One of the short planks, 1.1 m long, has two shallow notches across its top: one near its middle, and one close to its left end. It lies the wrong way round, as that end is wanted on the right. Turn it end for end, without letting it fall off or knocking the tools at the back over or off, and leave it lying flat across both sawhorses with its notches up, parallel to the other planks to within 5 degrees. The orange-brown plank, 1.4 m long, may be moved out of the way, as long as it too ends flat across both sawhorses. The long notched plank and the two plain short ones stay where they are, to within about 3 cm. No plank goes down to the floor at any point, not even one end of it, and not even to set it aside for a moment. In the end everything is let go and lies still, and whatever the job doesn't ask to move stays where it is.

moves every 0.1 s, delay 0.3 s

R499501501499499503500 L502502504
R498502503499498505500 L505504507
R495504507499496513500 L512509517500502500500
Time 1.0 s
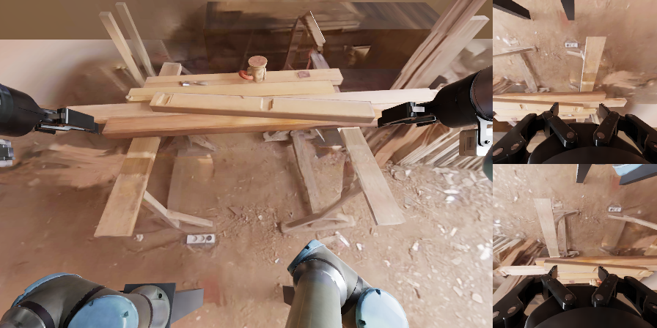C560 R588585330496587548400500493087 L408587322497588548400500495087

R493505509499495518500 L518512524500503500500
R491507514501494526500 L527518536499504500500
R489509516504494530500 L533520543499504499500
R488510519509497533500 L539525553499504499500
R487510518512499533500 L542526557500504499500
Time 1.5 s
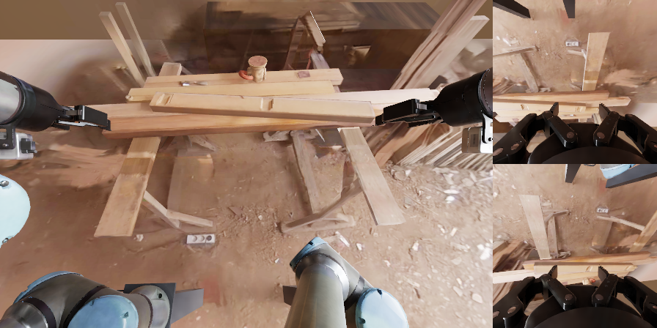C560 R586587332479586546402482488087 L412590328499588548400500498087

R486512519515503532500 L545528560500504499500
R486513520517505531500 L545528560499504499500
R484514521518508529500 L544528561499503499500
R484515522519510528500 L544528560
R480519524519512527500 L544528559500502499500
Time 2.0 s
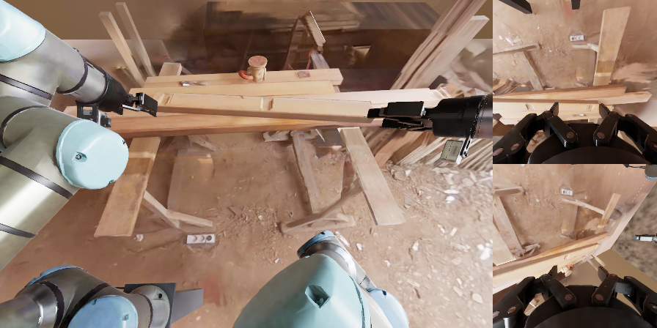C560 R580591339443561555420443480087 L428600349502588547400501503087

R478522527519513527500 L544528559
R471528530516514526500 L544528559499502499500
R468532532513514525500 L544528558
R463538534507514521500 L543528557
R462540535503513517500 L542529556499501499500
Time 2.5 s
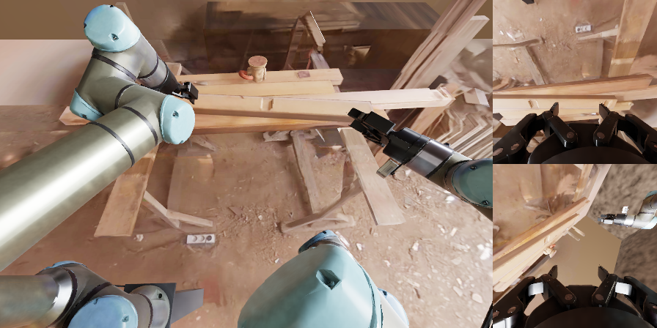C560 R571600351438508578450419468087 L450615379505589546400502507087

R459544535498512514500 L542529556
R458546534495512512500 L542529556
R457550533492512508500 L542529554
R456551532490512506500 L540530554
R456553530490512505500 L540530552499501499500
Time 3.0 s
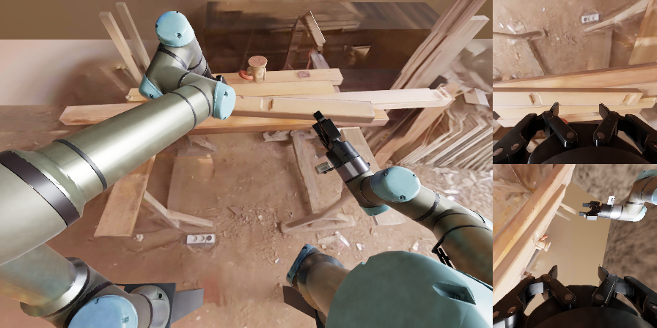C560 R554618366456485589469410470087 L469628405507590544400503509087

R455555529489513505500 L540531552
R456558526491514506500 L539532550
R456559524492515507500 L539532549
R458560520494516510500 L537534548
R460559519496517511500 L537534546499500500500
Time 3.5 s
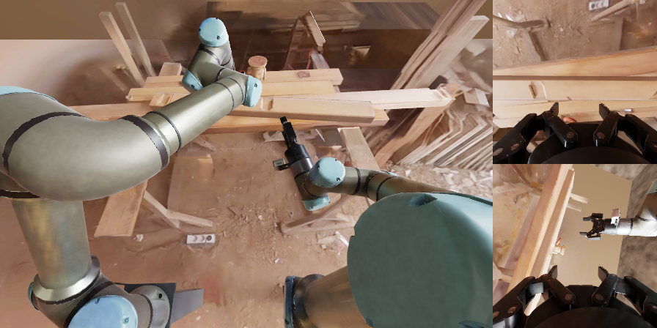C560 R534641380476496597474404490087 L486641429508590543401504510087

R465553515498516511500 L535535544
R469547513500515510500 L534534541
R479532508500511508500 L528529533
R485522506501507506500 L523524527499500499500
R495509502500503503500 L514515517
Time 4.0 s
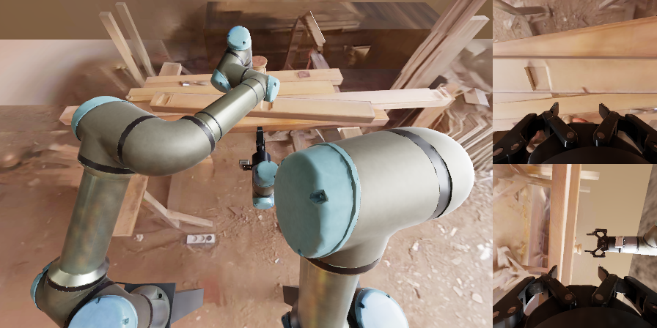C560 R516667389501502600488401502087 L503656450508590542401504510087

R497505501 L510510511
L503504504
L502502502
hold
hold
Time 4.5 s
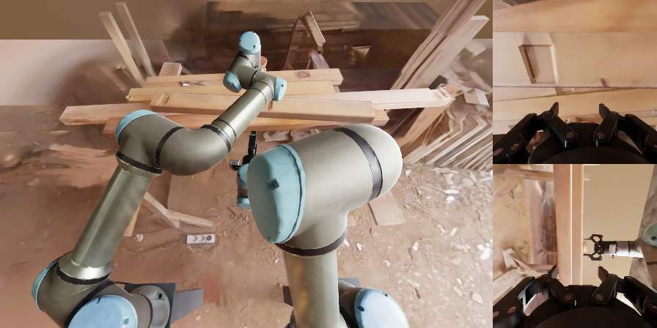C560 R511675391510502600495400503087 L511665460509591541401505510087

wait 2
L500501499
L500503499
L500507498
L500508498
L500514496
L501515496
L501514494
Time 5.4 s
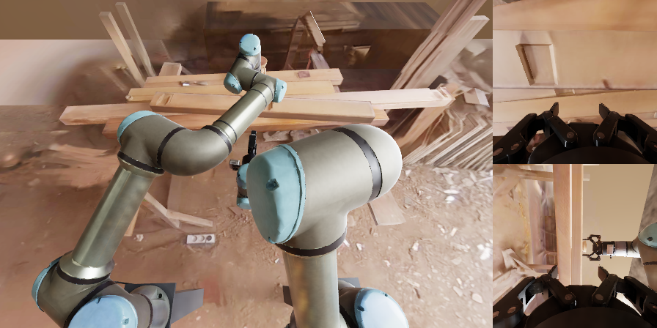C560 R511674391510502600496400502087 L511667460509591541401505510087

L500512493
L499507492
L500501492
L500498492
L499497492
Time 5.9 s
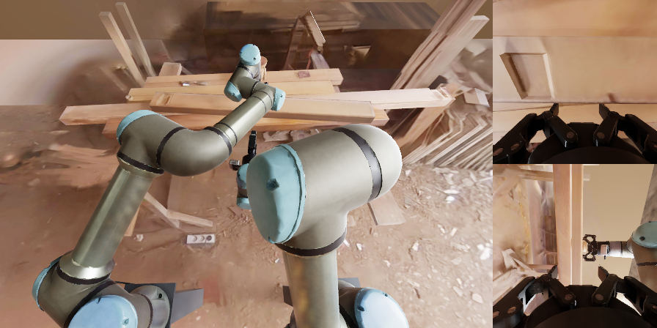C560 R511675391510502600496400502087 L511675457509591541401505510087

L499498490
L499498488
L500498484
L500499481
L499499478
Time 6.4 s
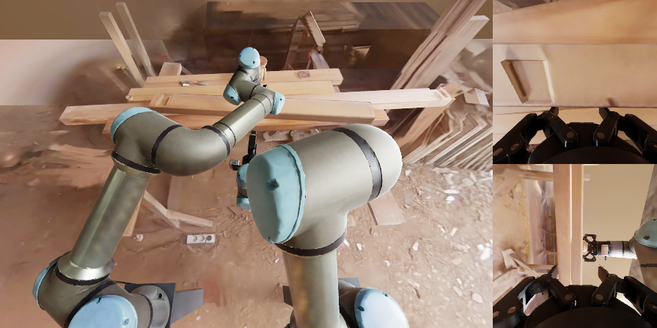C560 R511675391510502600496400502087 L510675454509590542401505509087

L499500478
L500500500
L500500500500500500500
L503493506
L501498504
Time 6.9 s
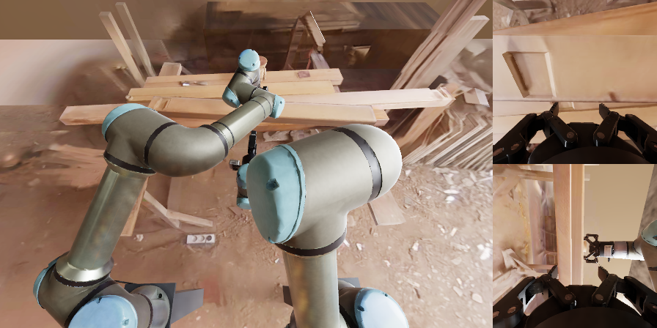C560 R511675391510502600496400502087 L510674449508590542401505509088

hold
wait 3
L498502499496500501500
L498504498493500501500
L498506498489501501500
L499507497488501501500
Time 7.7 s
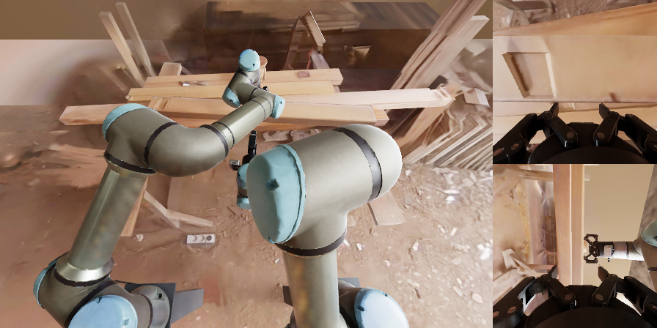C560 R511675391510502600496400502087 L511674450509590542401505509088

L499507497487501502500
L500507496488500502500
L499506495490500501500
L499504494492501500500
L499502493494501500500
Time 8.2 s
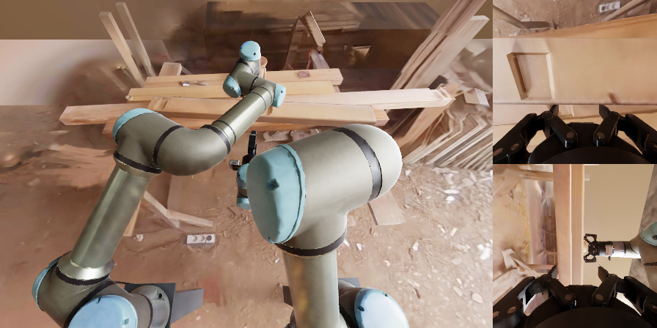C560 R511675391510502600496400502087 L510676448507596526401504509088

L499501493496501500500
L499501492496500500500
L499501491496500500500
L499501489495500501500
L499501489495500501500
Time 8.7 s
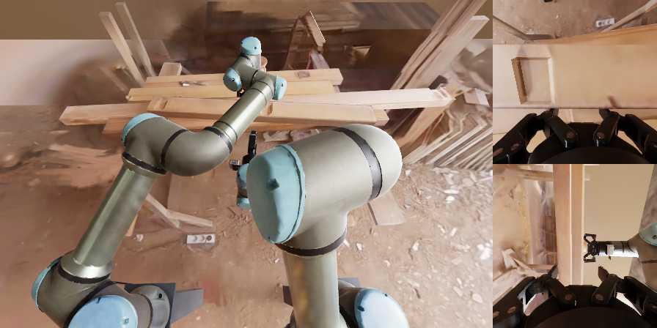C560 R511675391510502600496400502087 L510677446506599516401505510088

L499501487494500501500
L501501487495501500500
L501501487495501500500
L500501487495501500500
L500500500500500500500
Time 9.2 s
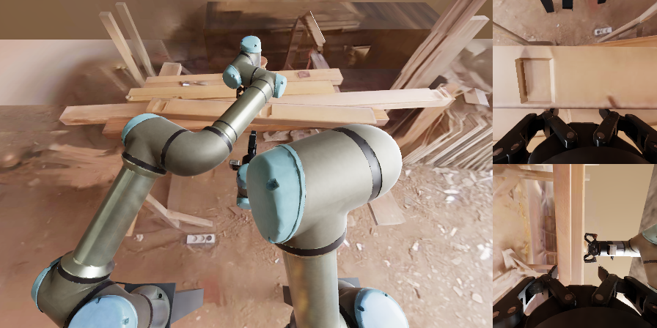C560 R511675391510502600496400502087 L509678442505599509400504509087

L500500500
L501500509503499500500
L499502500
L500499500
hold
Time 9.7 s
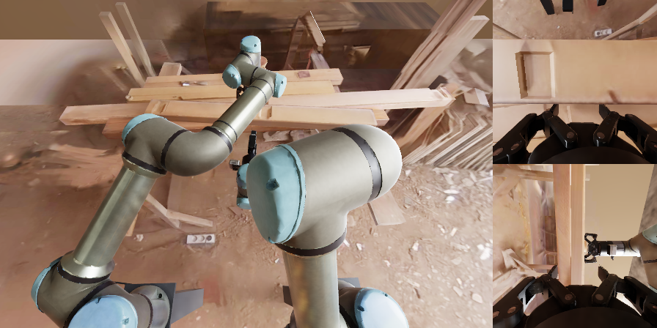C560 R511675391510502600496400502087 L509678441505600508401505509087

hold
hold
hold
L500499499499501500500
L500498498
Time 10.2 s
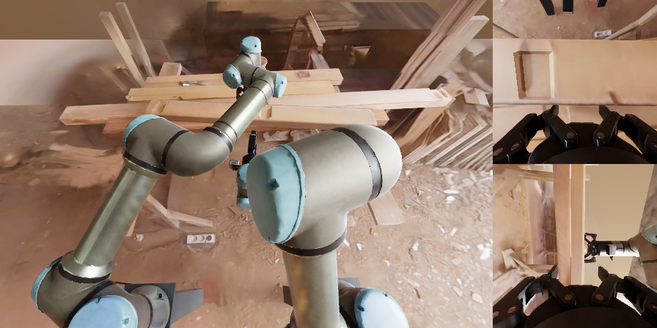C560 R511675391510502600496400502087 L509678441505600507400504509087

L500498496498501500500
L499500493497500500500
L499498493497500500500
L499498493497500500500
L499497494497500500500
L499497493497500500500
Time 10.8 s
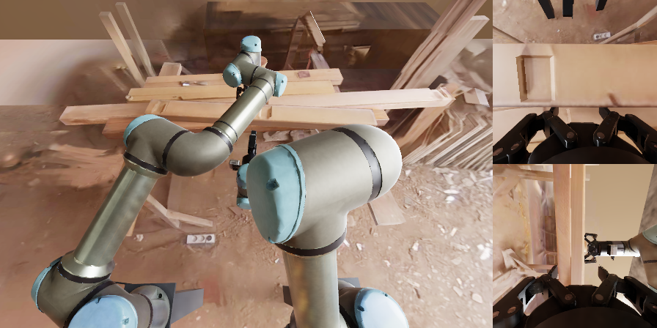C560 R511675391510502600496400502087 L509678440505600505401504509087

L499498493497500500500
L499500492497500500500
L500498491497501500500
L500498492497501500500
L500498494
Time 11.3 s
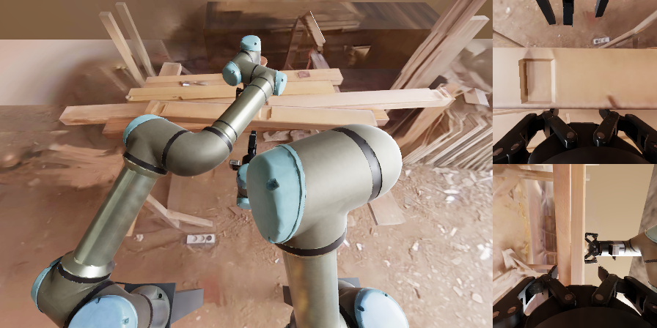C560 R511675391510502600496400502087 L508678437504600500400504509087

L500498494498500500500
L500500494498500500500
L500499494
L501499495498500500500
L501499495498500500500
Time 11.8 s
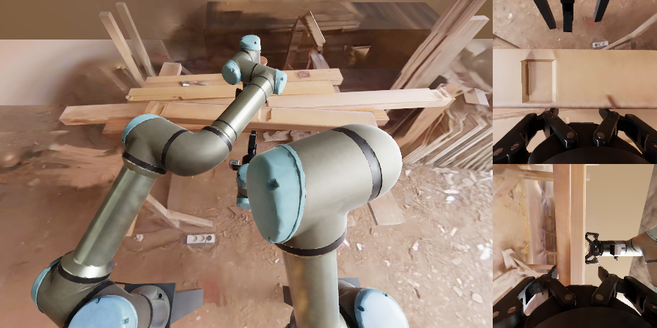C560 R511675391510502600496400502087 L508678434504600497401505509087

L501499494497500500500
L501500494
L501500495
L500501495
L501499496
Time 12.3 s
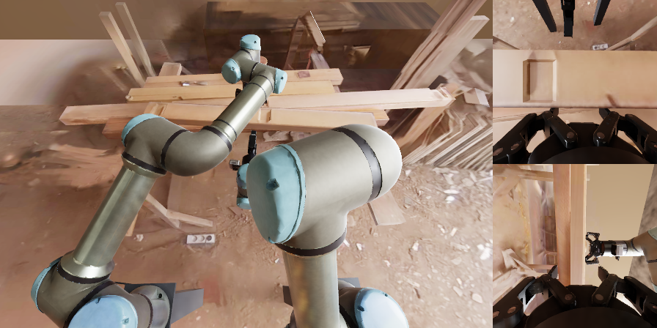C560 R511675391510502600496400502087 L508677433504600495401505509087

L501499496
L501499496
L501499495
L501499495
L501499495
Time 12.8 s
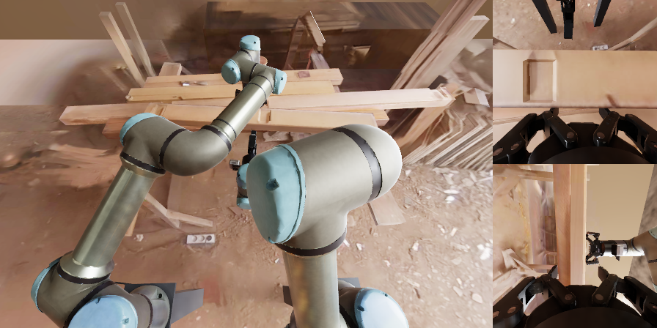C560 R511675391510502600496400502087 L508677432504600494401505509087

L501499495
L501499495
L501500495
L501500496
L501500496
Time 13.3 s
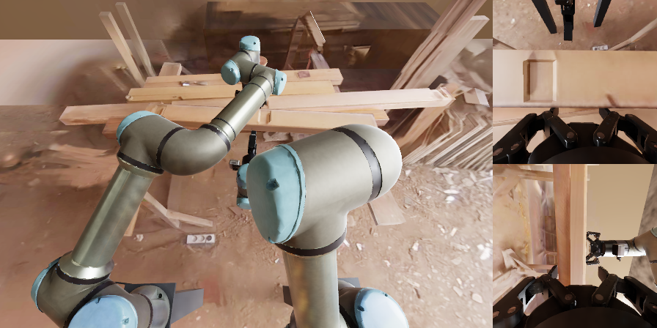C560 R511675391510502600496400502087 L507677430504600494401505509087

L502500497
L502500497
L502500497
L502500497
L502500497
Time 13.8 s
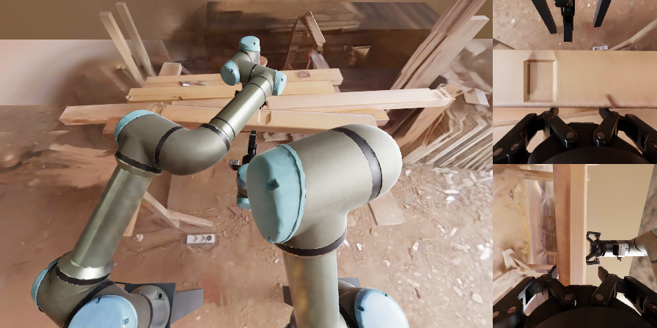C560 R511675391510502600496400502087 L507677430504600494401505509087

L502500498
L502500498
L502500498
L502501498
L502501498
L502501498
L502501498
L502501498
L501500499
L501500501501501500500
L502499504505501500500
L502498507509501499500
L501482505514500499500
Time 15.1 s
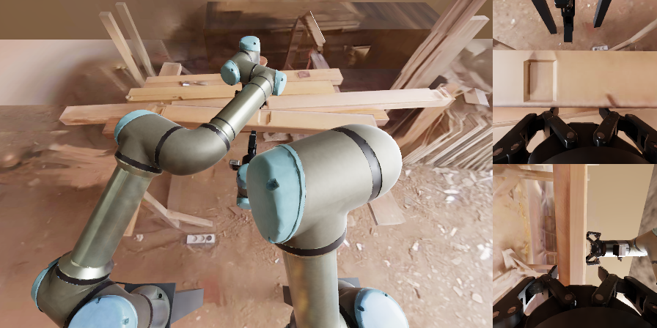C560 R511675391510502600496400502087 L507677430504600494401505509087

L500470502517499498500
L495459495517499499500
L492457490516499498500
L481455478512500499500
L473457469509500499500
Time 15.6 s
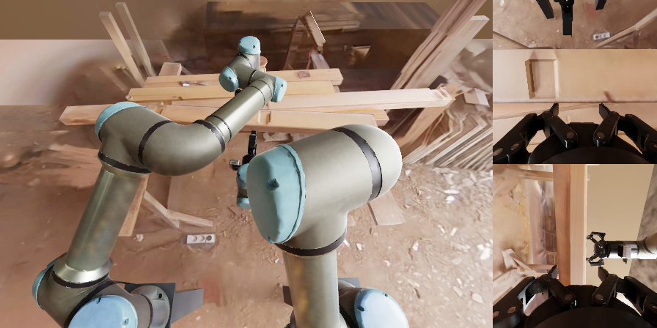C560 R511675391510502600496400502087 L507671431505599512401504510087

L463457460505500500500
L459457456504500499500
L455457452504500500500
L454458451504501500500
L453458451504500500500
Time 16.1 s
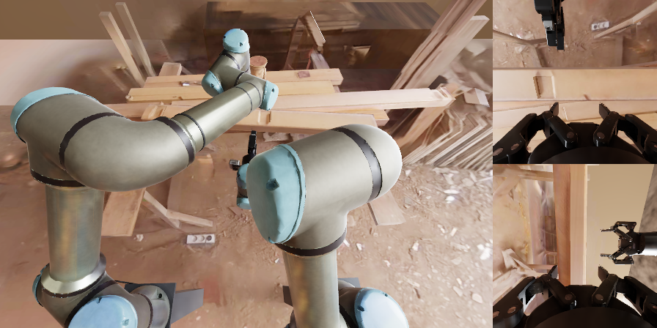C560 R511675391510502600496400502087 L497652419507596527401504510087

L453458451503500500500
L453458450503500500500
L453458450503500500500
L452460450503499500500
L453461450503499501500
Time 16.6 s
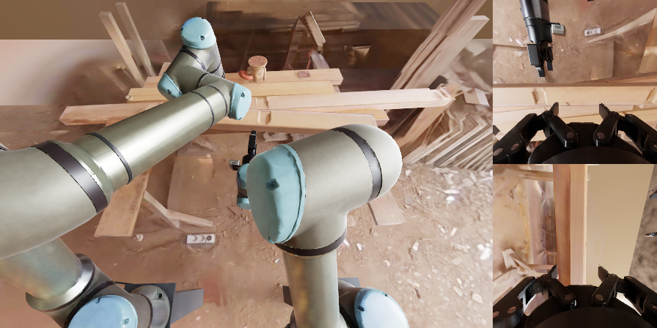C560 R511675391510502600496400502087 L476633396507594532401504511087

L452462449503499501500
L452462448503499501500
R500499503 L451463448503498500500
R500499505 L451464448503498500500
R500498512 L450466447503497501500
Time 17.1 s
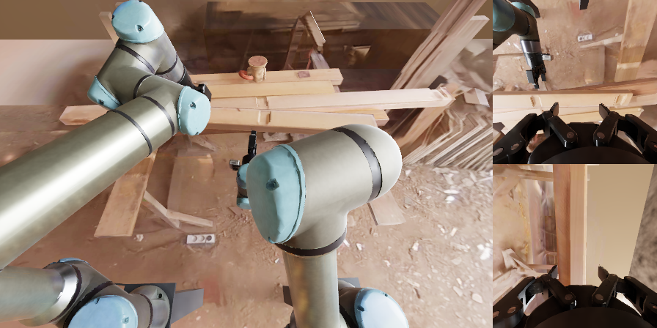C560 R511675391510502600496400502087 L455615373506593537401502510087

R501498517 L450467446503497501500
R501497524 L450469446504496501500
R501497526 L450470446504496501500
R501498526501499499500 L452473448503495501500
R501498524 L454474450502495501500
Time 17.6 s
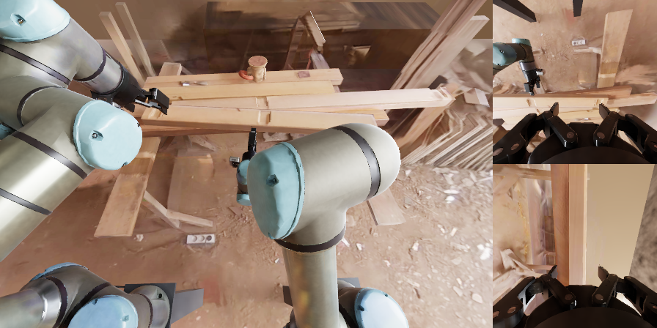C560 R511674395510502600496400503087 L433599349503591542400501506087

R502499520 L461479459502495501500
R501499517 L468483466502496501500
R502500512 L479489478501497501500
R501500509 L486493485
R501500505 L495496494
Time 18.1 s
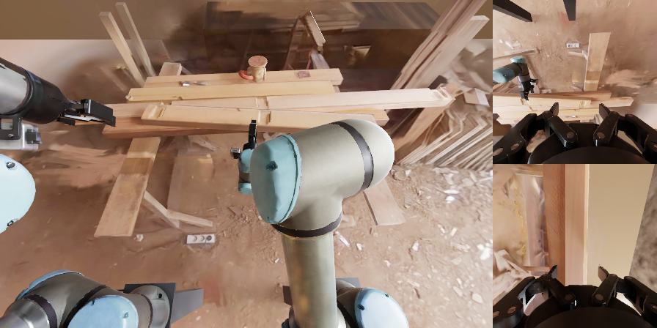C560 R511673405509501600495400502087 L413588328499589546400500498087

R500500503 L498498497
L500499500
hold
hold
hold
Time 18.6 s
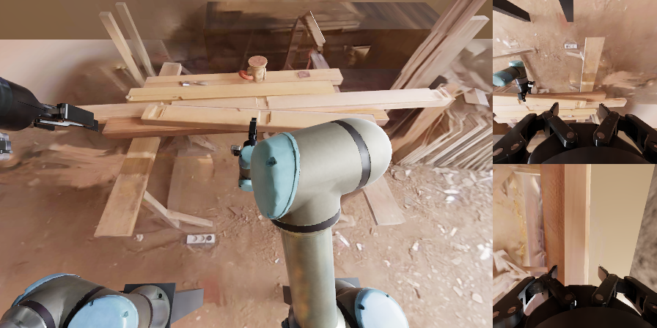C560 R512673408509501600495400502087 L408585323497589546400499496087

hold
R501500500500500500460
R501500500500500500460
R500500500500500500460
R500500499500500500460
R500500499500500500460
R500497500500500501460
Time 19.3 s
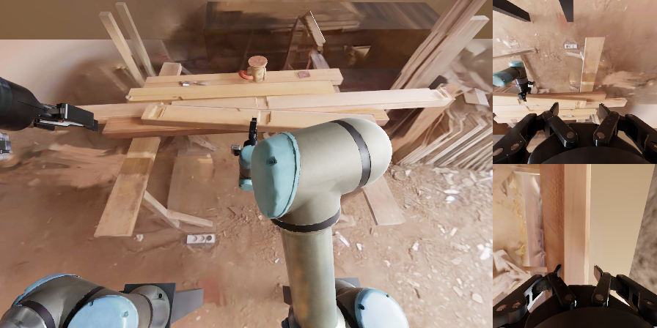C560 R512673409509501600495400502072 L408585323497589546400499496087

R500497500500500501460
R500497500500500501460
R500497500
R500497500
R500497500
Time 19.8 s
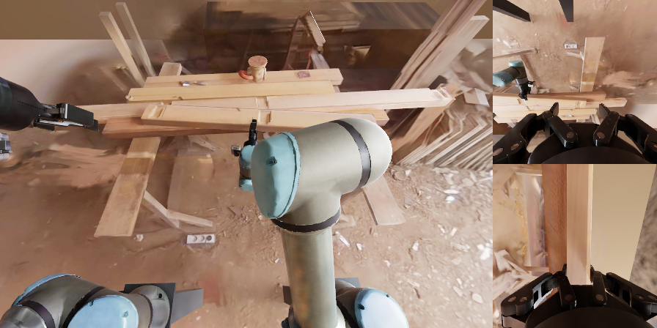C560 R512674408509502600495400503047 L408585323497589546400499496087

R500497501
R500497501
R500497501
R500496501
R500495501
R500494501
R500494501
R500493501
R499493501
R499491501
R499491502
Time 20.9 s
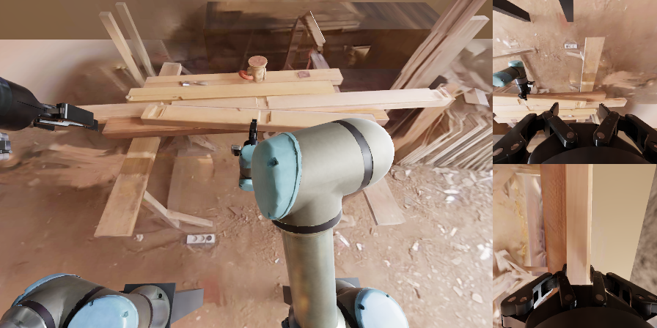C560 R512673408509503600495400503047 L408585323497589546400499496087

R499488501
R499487501
R499482500
R499482500
R499482499
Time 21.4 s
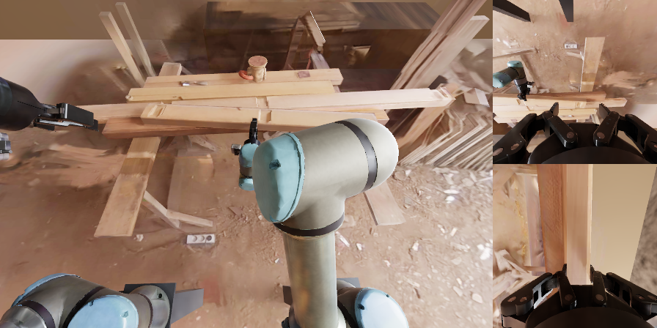C560 R512671408509503600495400503047 L408585323497589546400499496087

R499483500
R499486500
R499488500
R499492501
R499494501
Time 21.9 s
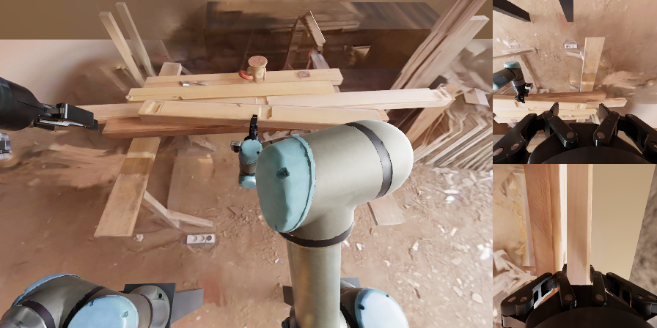C560 R512665407509503600495400503047 L408585323497589546400499496087

R499497501
R499497501
R499496501
R499496501
R499496501
R499497501
R499497501
R499497501
R500497501
R500497501
R500497501
R500498501
R500498501
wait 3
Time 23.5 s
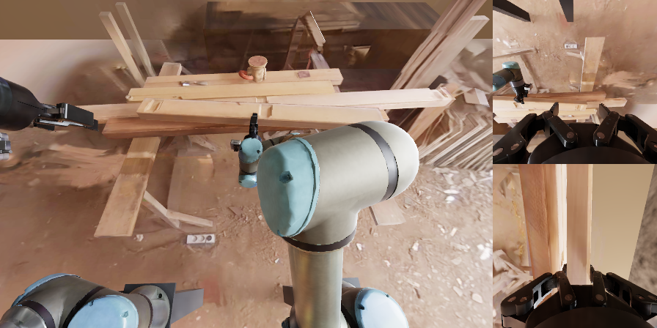C560 R512663407509502600495400503047 L408585323497589546400499496087

hold
R500498500500498500490
R498496500499496500490
R496494499499494500490
R493493497499491499490
R493491497500489499490
R490487497500486499490
R488485497500485499490
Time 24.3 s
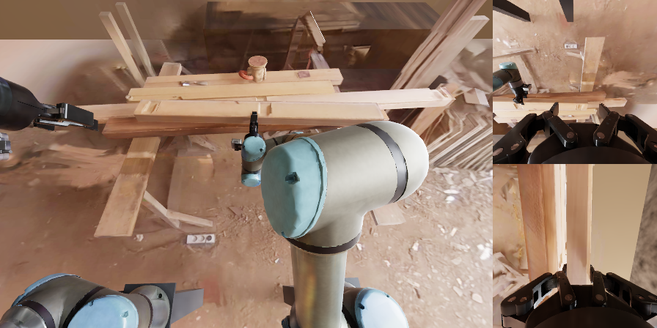C560 R511661408503502600495400503047 L408585323497589546400499496087

R486483496500481499490
R484482495500479498490
R483480496500478498490
R481480496501478498490
R482482496501477498490
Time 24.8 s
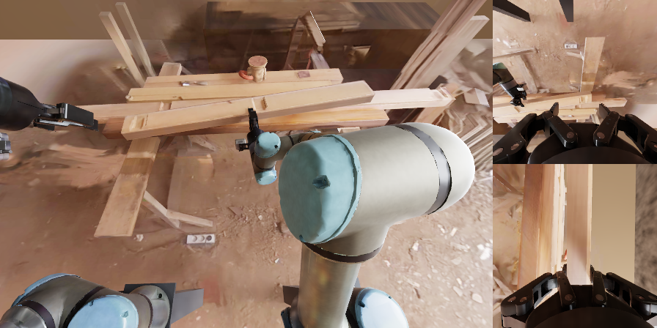C560 R506654406479502598493400501047 L408585323497589546400499496087

R481481497502476498490
R481483496502477498490
R481484497503477498490
R481487496503477498490
R481489497503477498490
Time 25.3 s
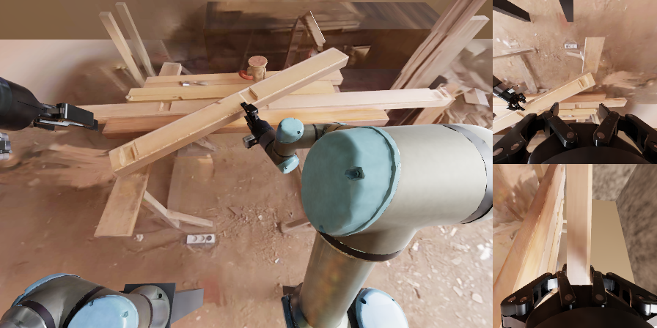C560 R497645405446501584491401495047 L408585323497589546400499496087

R482492495502477499490
R483493496502477498490
R485495494502477498490
R486495494501477499490
R488496492500477500490
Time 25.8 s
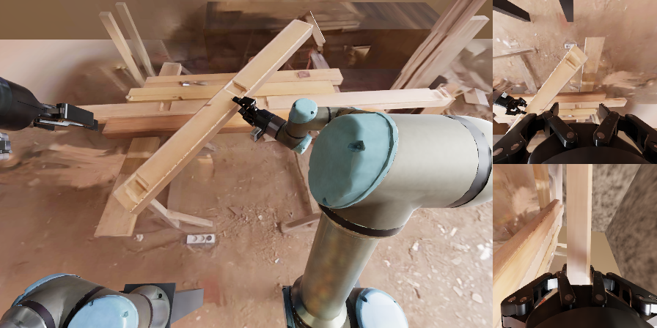C560 R489638403419499559491401486047 L408585323497589546400499496087

R488497492500477500490
R490498490500477499490
R491498489500477500490
R494499487499477500490
R495500487499477500490
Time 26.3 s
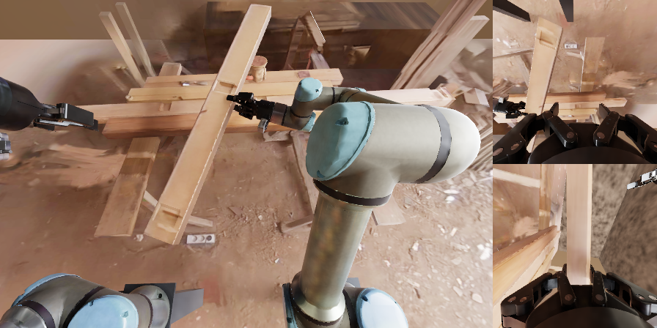C560 R483634400404499526496402480047 L408585323497589546400499496087

R498500486500477500490
R499500484500477501490
R502502480500477500490
R503503479500476499490
R507505476500476498490
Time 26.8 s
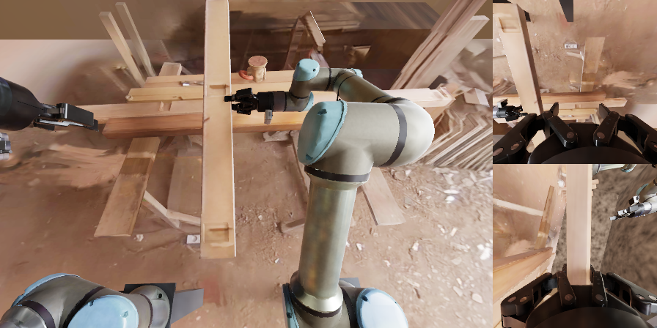C560 R481632395401499490503403477047 L408585323497589546400499496087

R508505475500477497490
R511506470498477496490
R512506469497477495490
R515508466495477494490
R516509465495478494490
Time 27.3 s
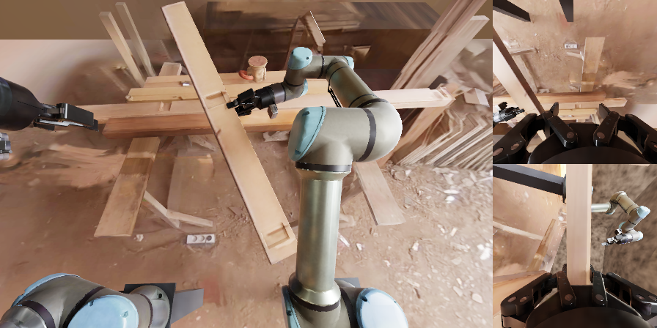C560 R484633385411503455509403476047 L408585323497589546400499496087

R517511464494478493490
R518512464494478493490
R518513464495478492490
R519514464496479492490
R519518463497478492490
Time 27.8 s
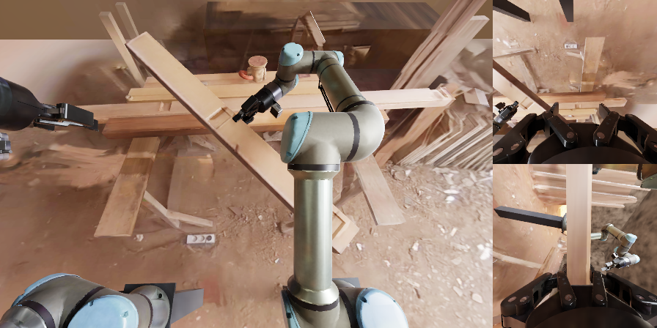C560 R491637371433509426507402482047 L408585323497589546400499496087

R519520460496478492490
R517523455496478493490
R517527450495478493490
R514531447494481494490
R512531446493482495490
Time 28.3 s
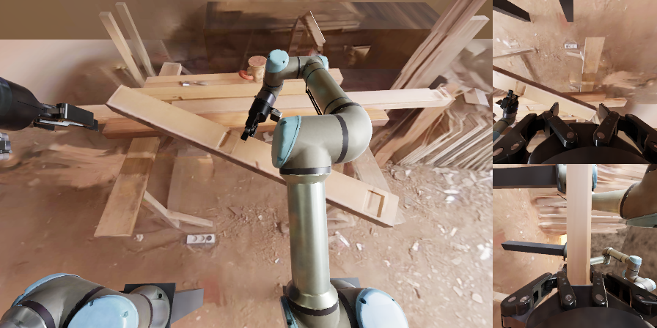C560 R500645355463513408500401485047 L408585323497589546400499496087

R507529450493487497490
R506526454493488498490
R504522461493491499490
R504519464494492499490
R503514472494494499490
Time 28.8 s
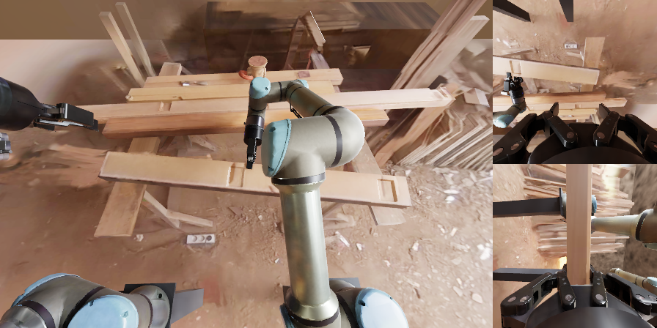C560 R506660333491510401497400491047 L408585323497589546400499496087

R503512476495495499490
R501506484495496499490
R501505486496498499490
R500500492496499499490
R501499494497500499490
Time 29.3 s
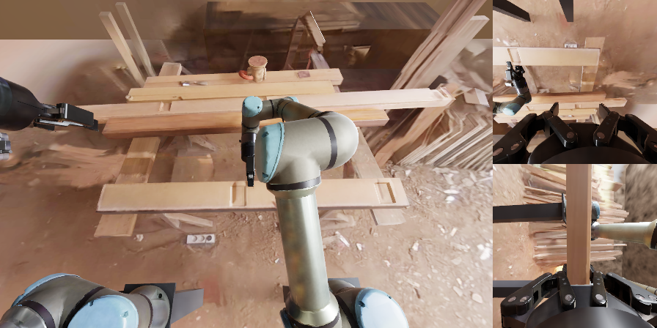C560 R507668321502505400497400495047 L408585323497589546400499496087

R500496497
R501497496497500499490
R501497496
R501496496
R501496496
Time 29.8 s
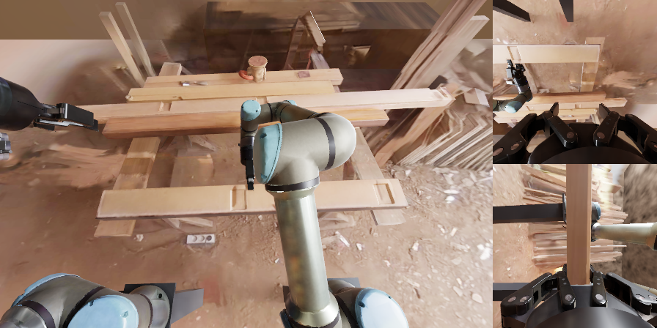C560 R507670319503504400496400496047 L408585323497589546400499496087

R500496496
R500496496
R500496496
R501496496
R501496496
R500497497
R500498498
R500498498
R500498498
R500498498
R500499498
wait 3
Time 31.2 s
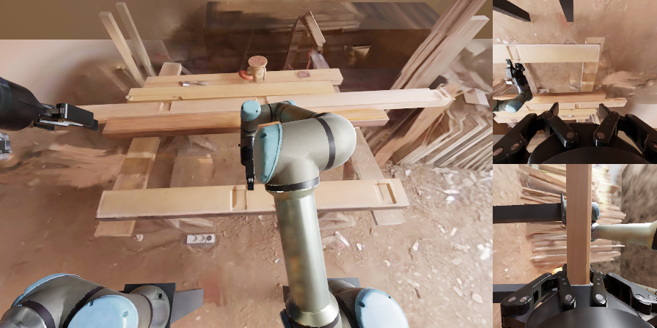C560 R507669319503502400496400498047 L408585323497589546400499496087

R500502500
R501503500
R501509499499500500490
R500514498498500500490
R500521496
R500523495497500500490
R500521496
R500518497
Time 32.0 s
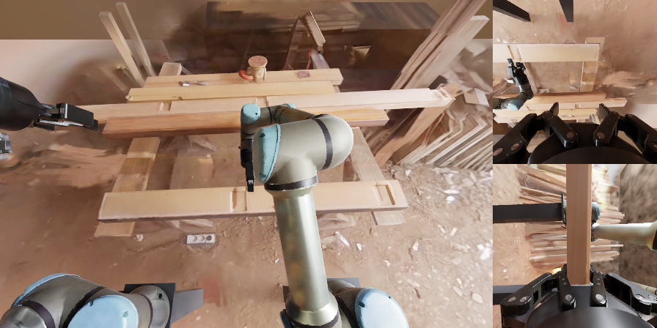C560 R507672318503500400496400500047 L408585323497589546400499496087

R500512499
R500509499
R500507499
R500507499
R500506499
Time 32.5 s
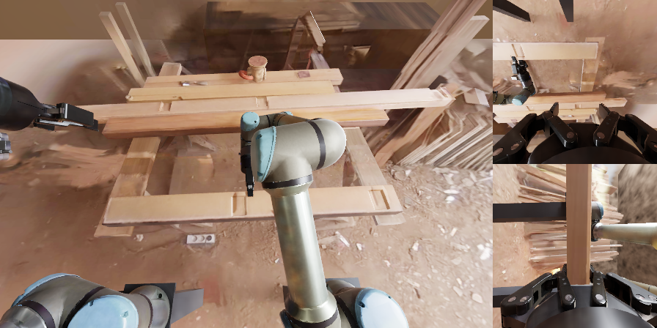C560 R507680317503498400495400502047 L408585323497589546400499496087

R500505499
R500503500
R500503500
hold
hold
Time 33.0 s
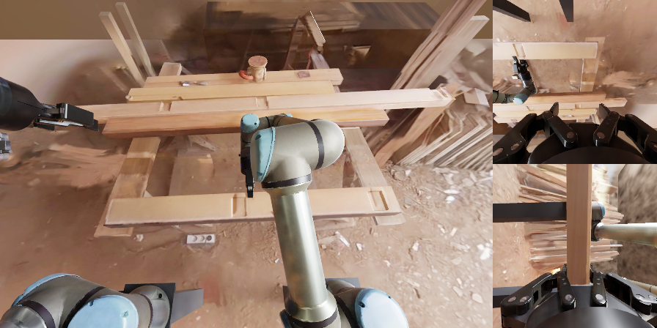C560 R507682317503498400495400502047 L408585323497589546400499496087

R500501500499500500540
R500501500499500500540
R500501500500500500540
R500502501501500500534
R500502502503500501522
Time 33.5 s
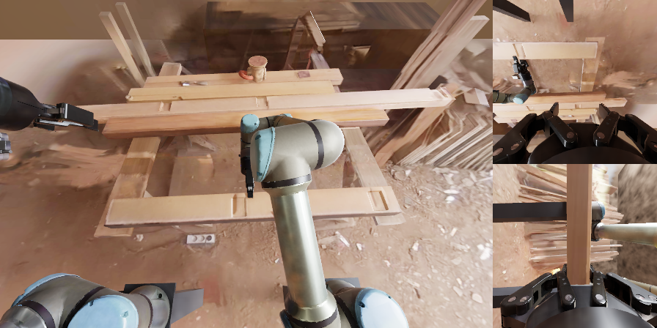C560 R507682316503497400495400503050 L408585323497589546400499496087

R500501502504500501511
R500502502507500501500
R500504502509499501500
R500505504513499500500
R501506506516499500500
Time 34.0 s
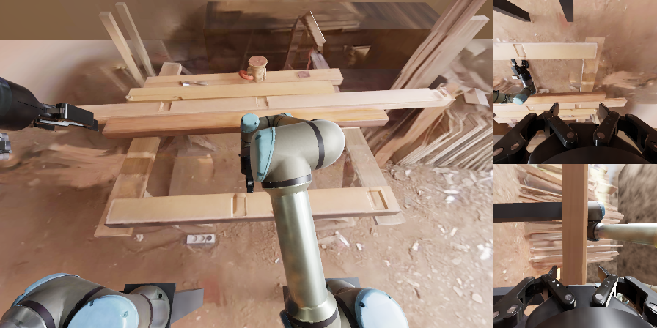C560 R507682317503499400496400501088 L408585323497589546400499496087

R501504515517502500500
R502503523516504501500
R506500531513509500500
R509497532512512500500
R511480526508512499500
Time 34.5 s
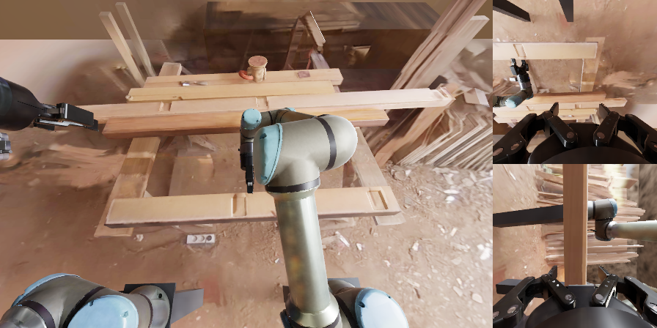C560 R507683319503519402496402481088 L408585323497589546400499496087

R510466517506510500500
R509454508503508500500
R508452505503507500500
R507458503502505500500
R506465503502504500500
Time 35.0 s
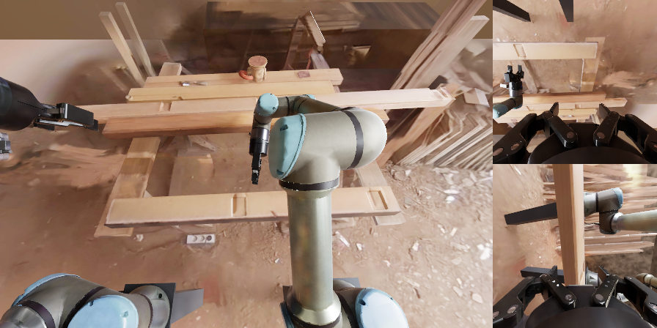C560 R511674330488531406491405470088 L408585323497589546400499496087

R504478503502503500500
R502485503
R501495503
R501499503
R501502502
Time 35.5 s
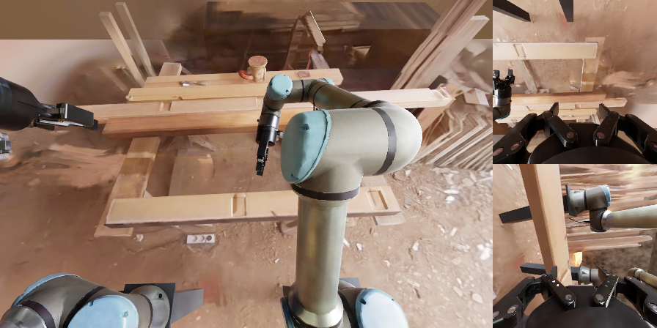C560 R514658330481533407489406469088 L408585323497589546400499496087

R500502502
hold
hold
hold
hold
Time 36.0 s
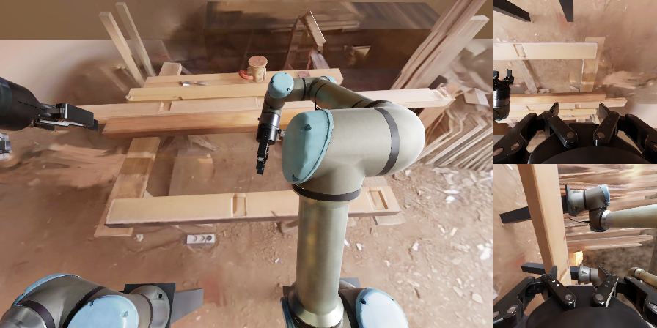C560 R514657331481534408488406468088 L408585323497589546400499496087

hold
hold
hold
hold
hold
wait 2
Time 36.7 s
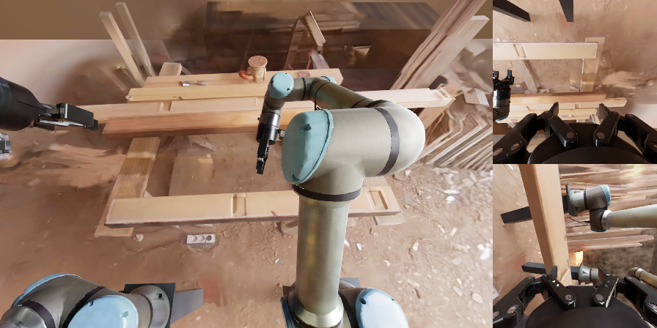C560 R514657331481534408489406468088 L408585323497589546400499496087

hold
hold
hold
hold
hold
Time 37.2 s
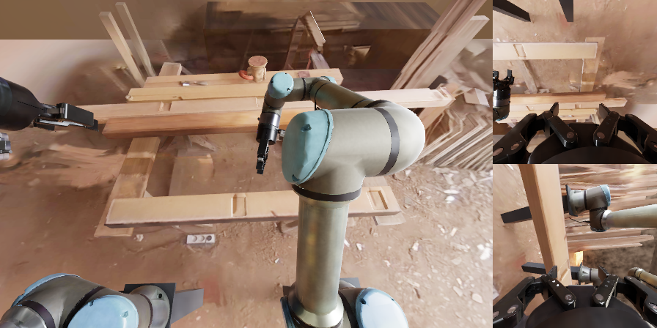C560 R514657331481534408489406468088 L408585323497589546400499496087

done
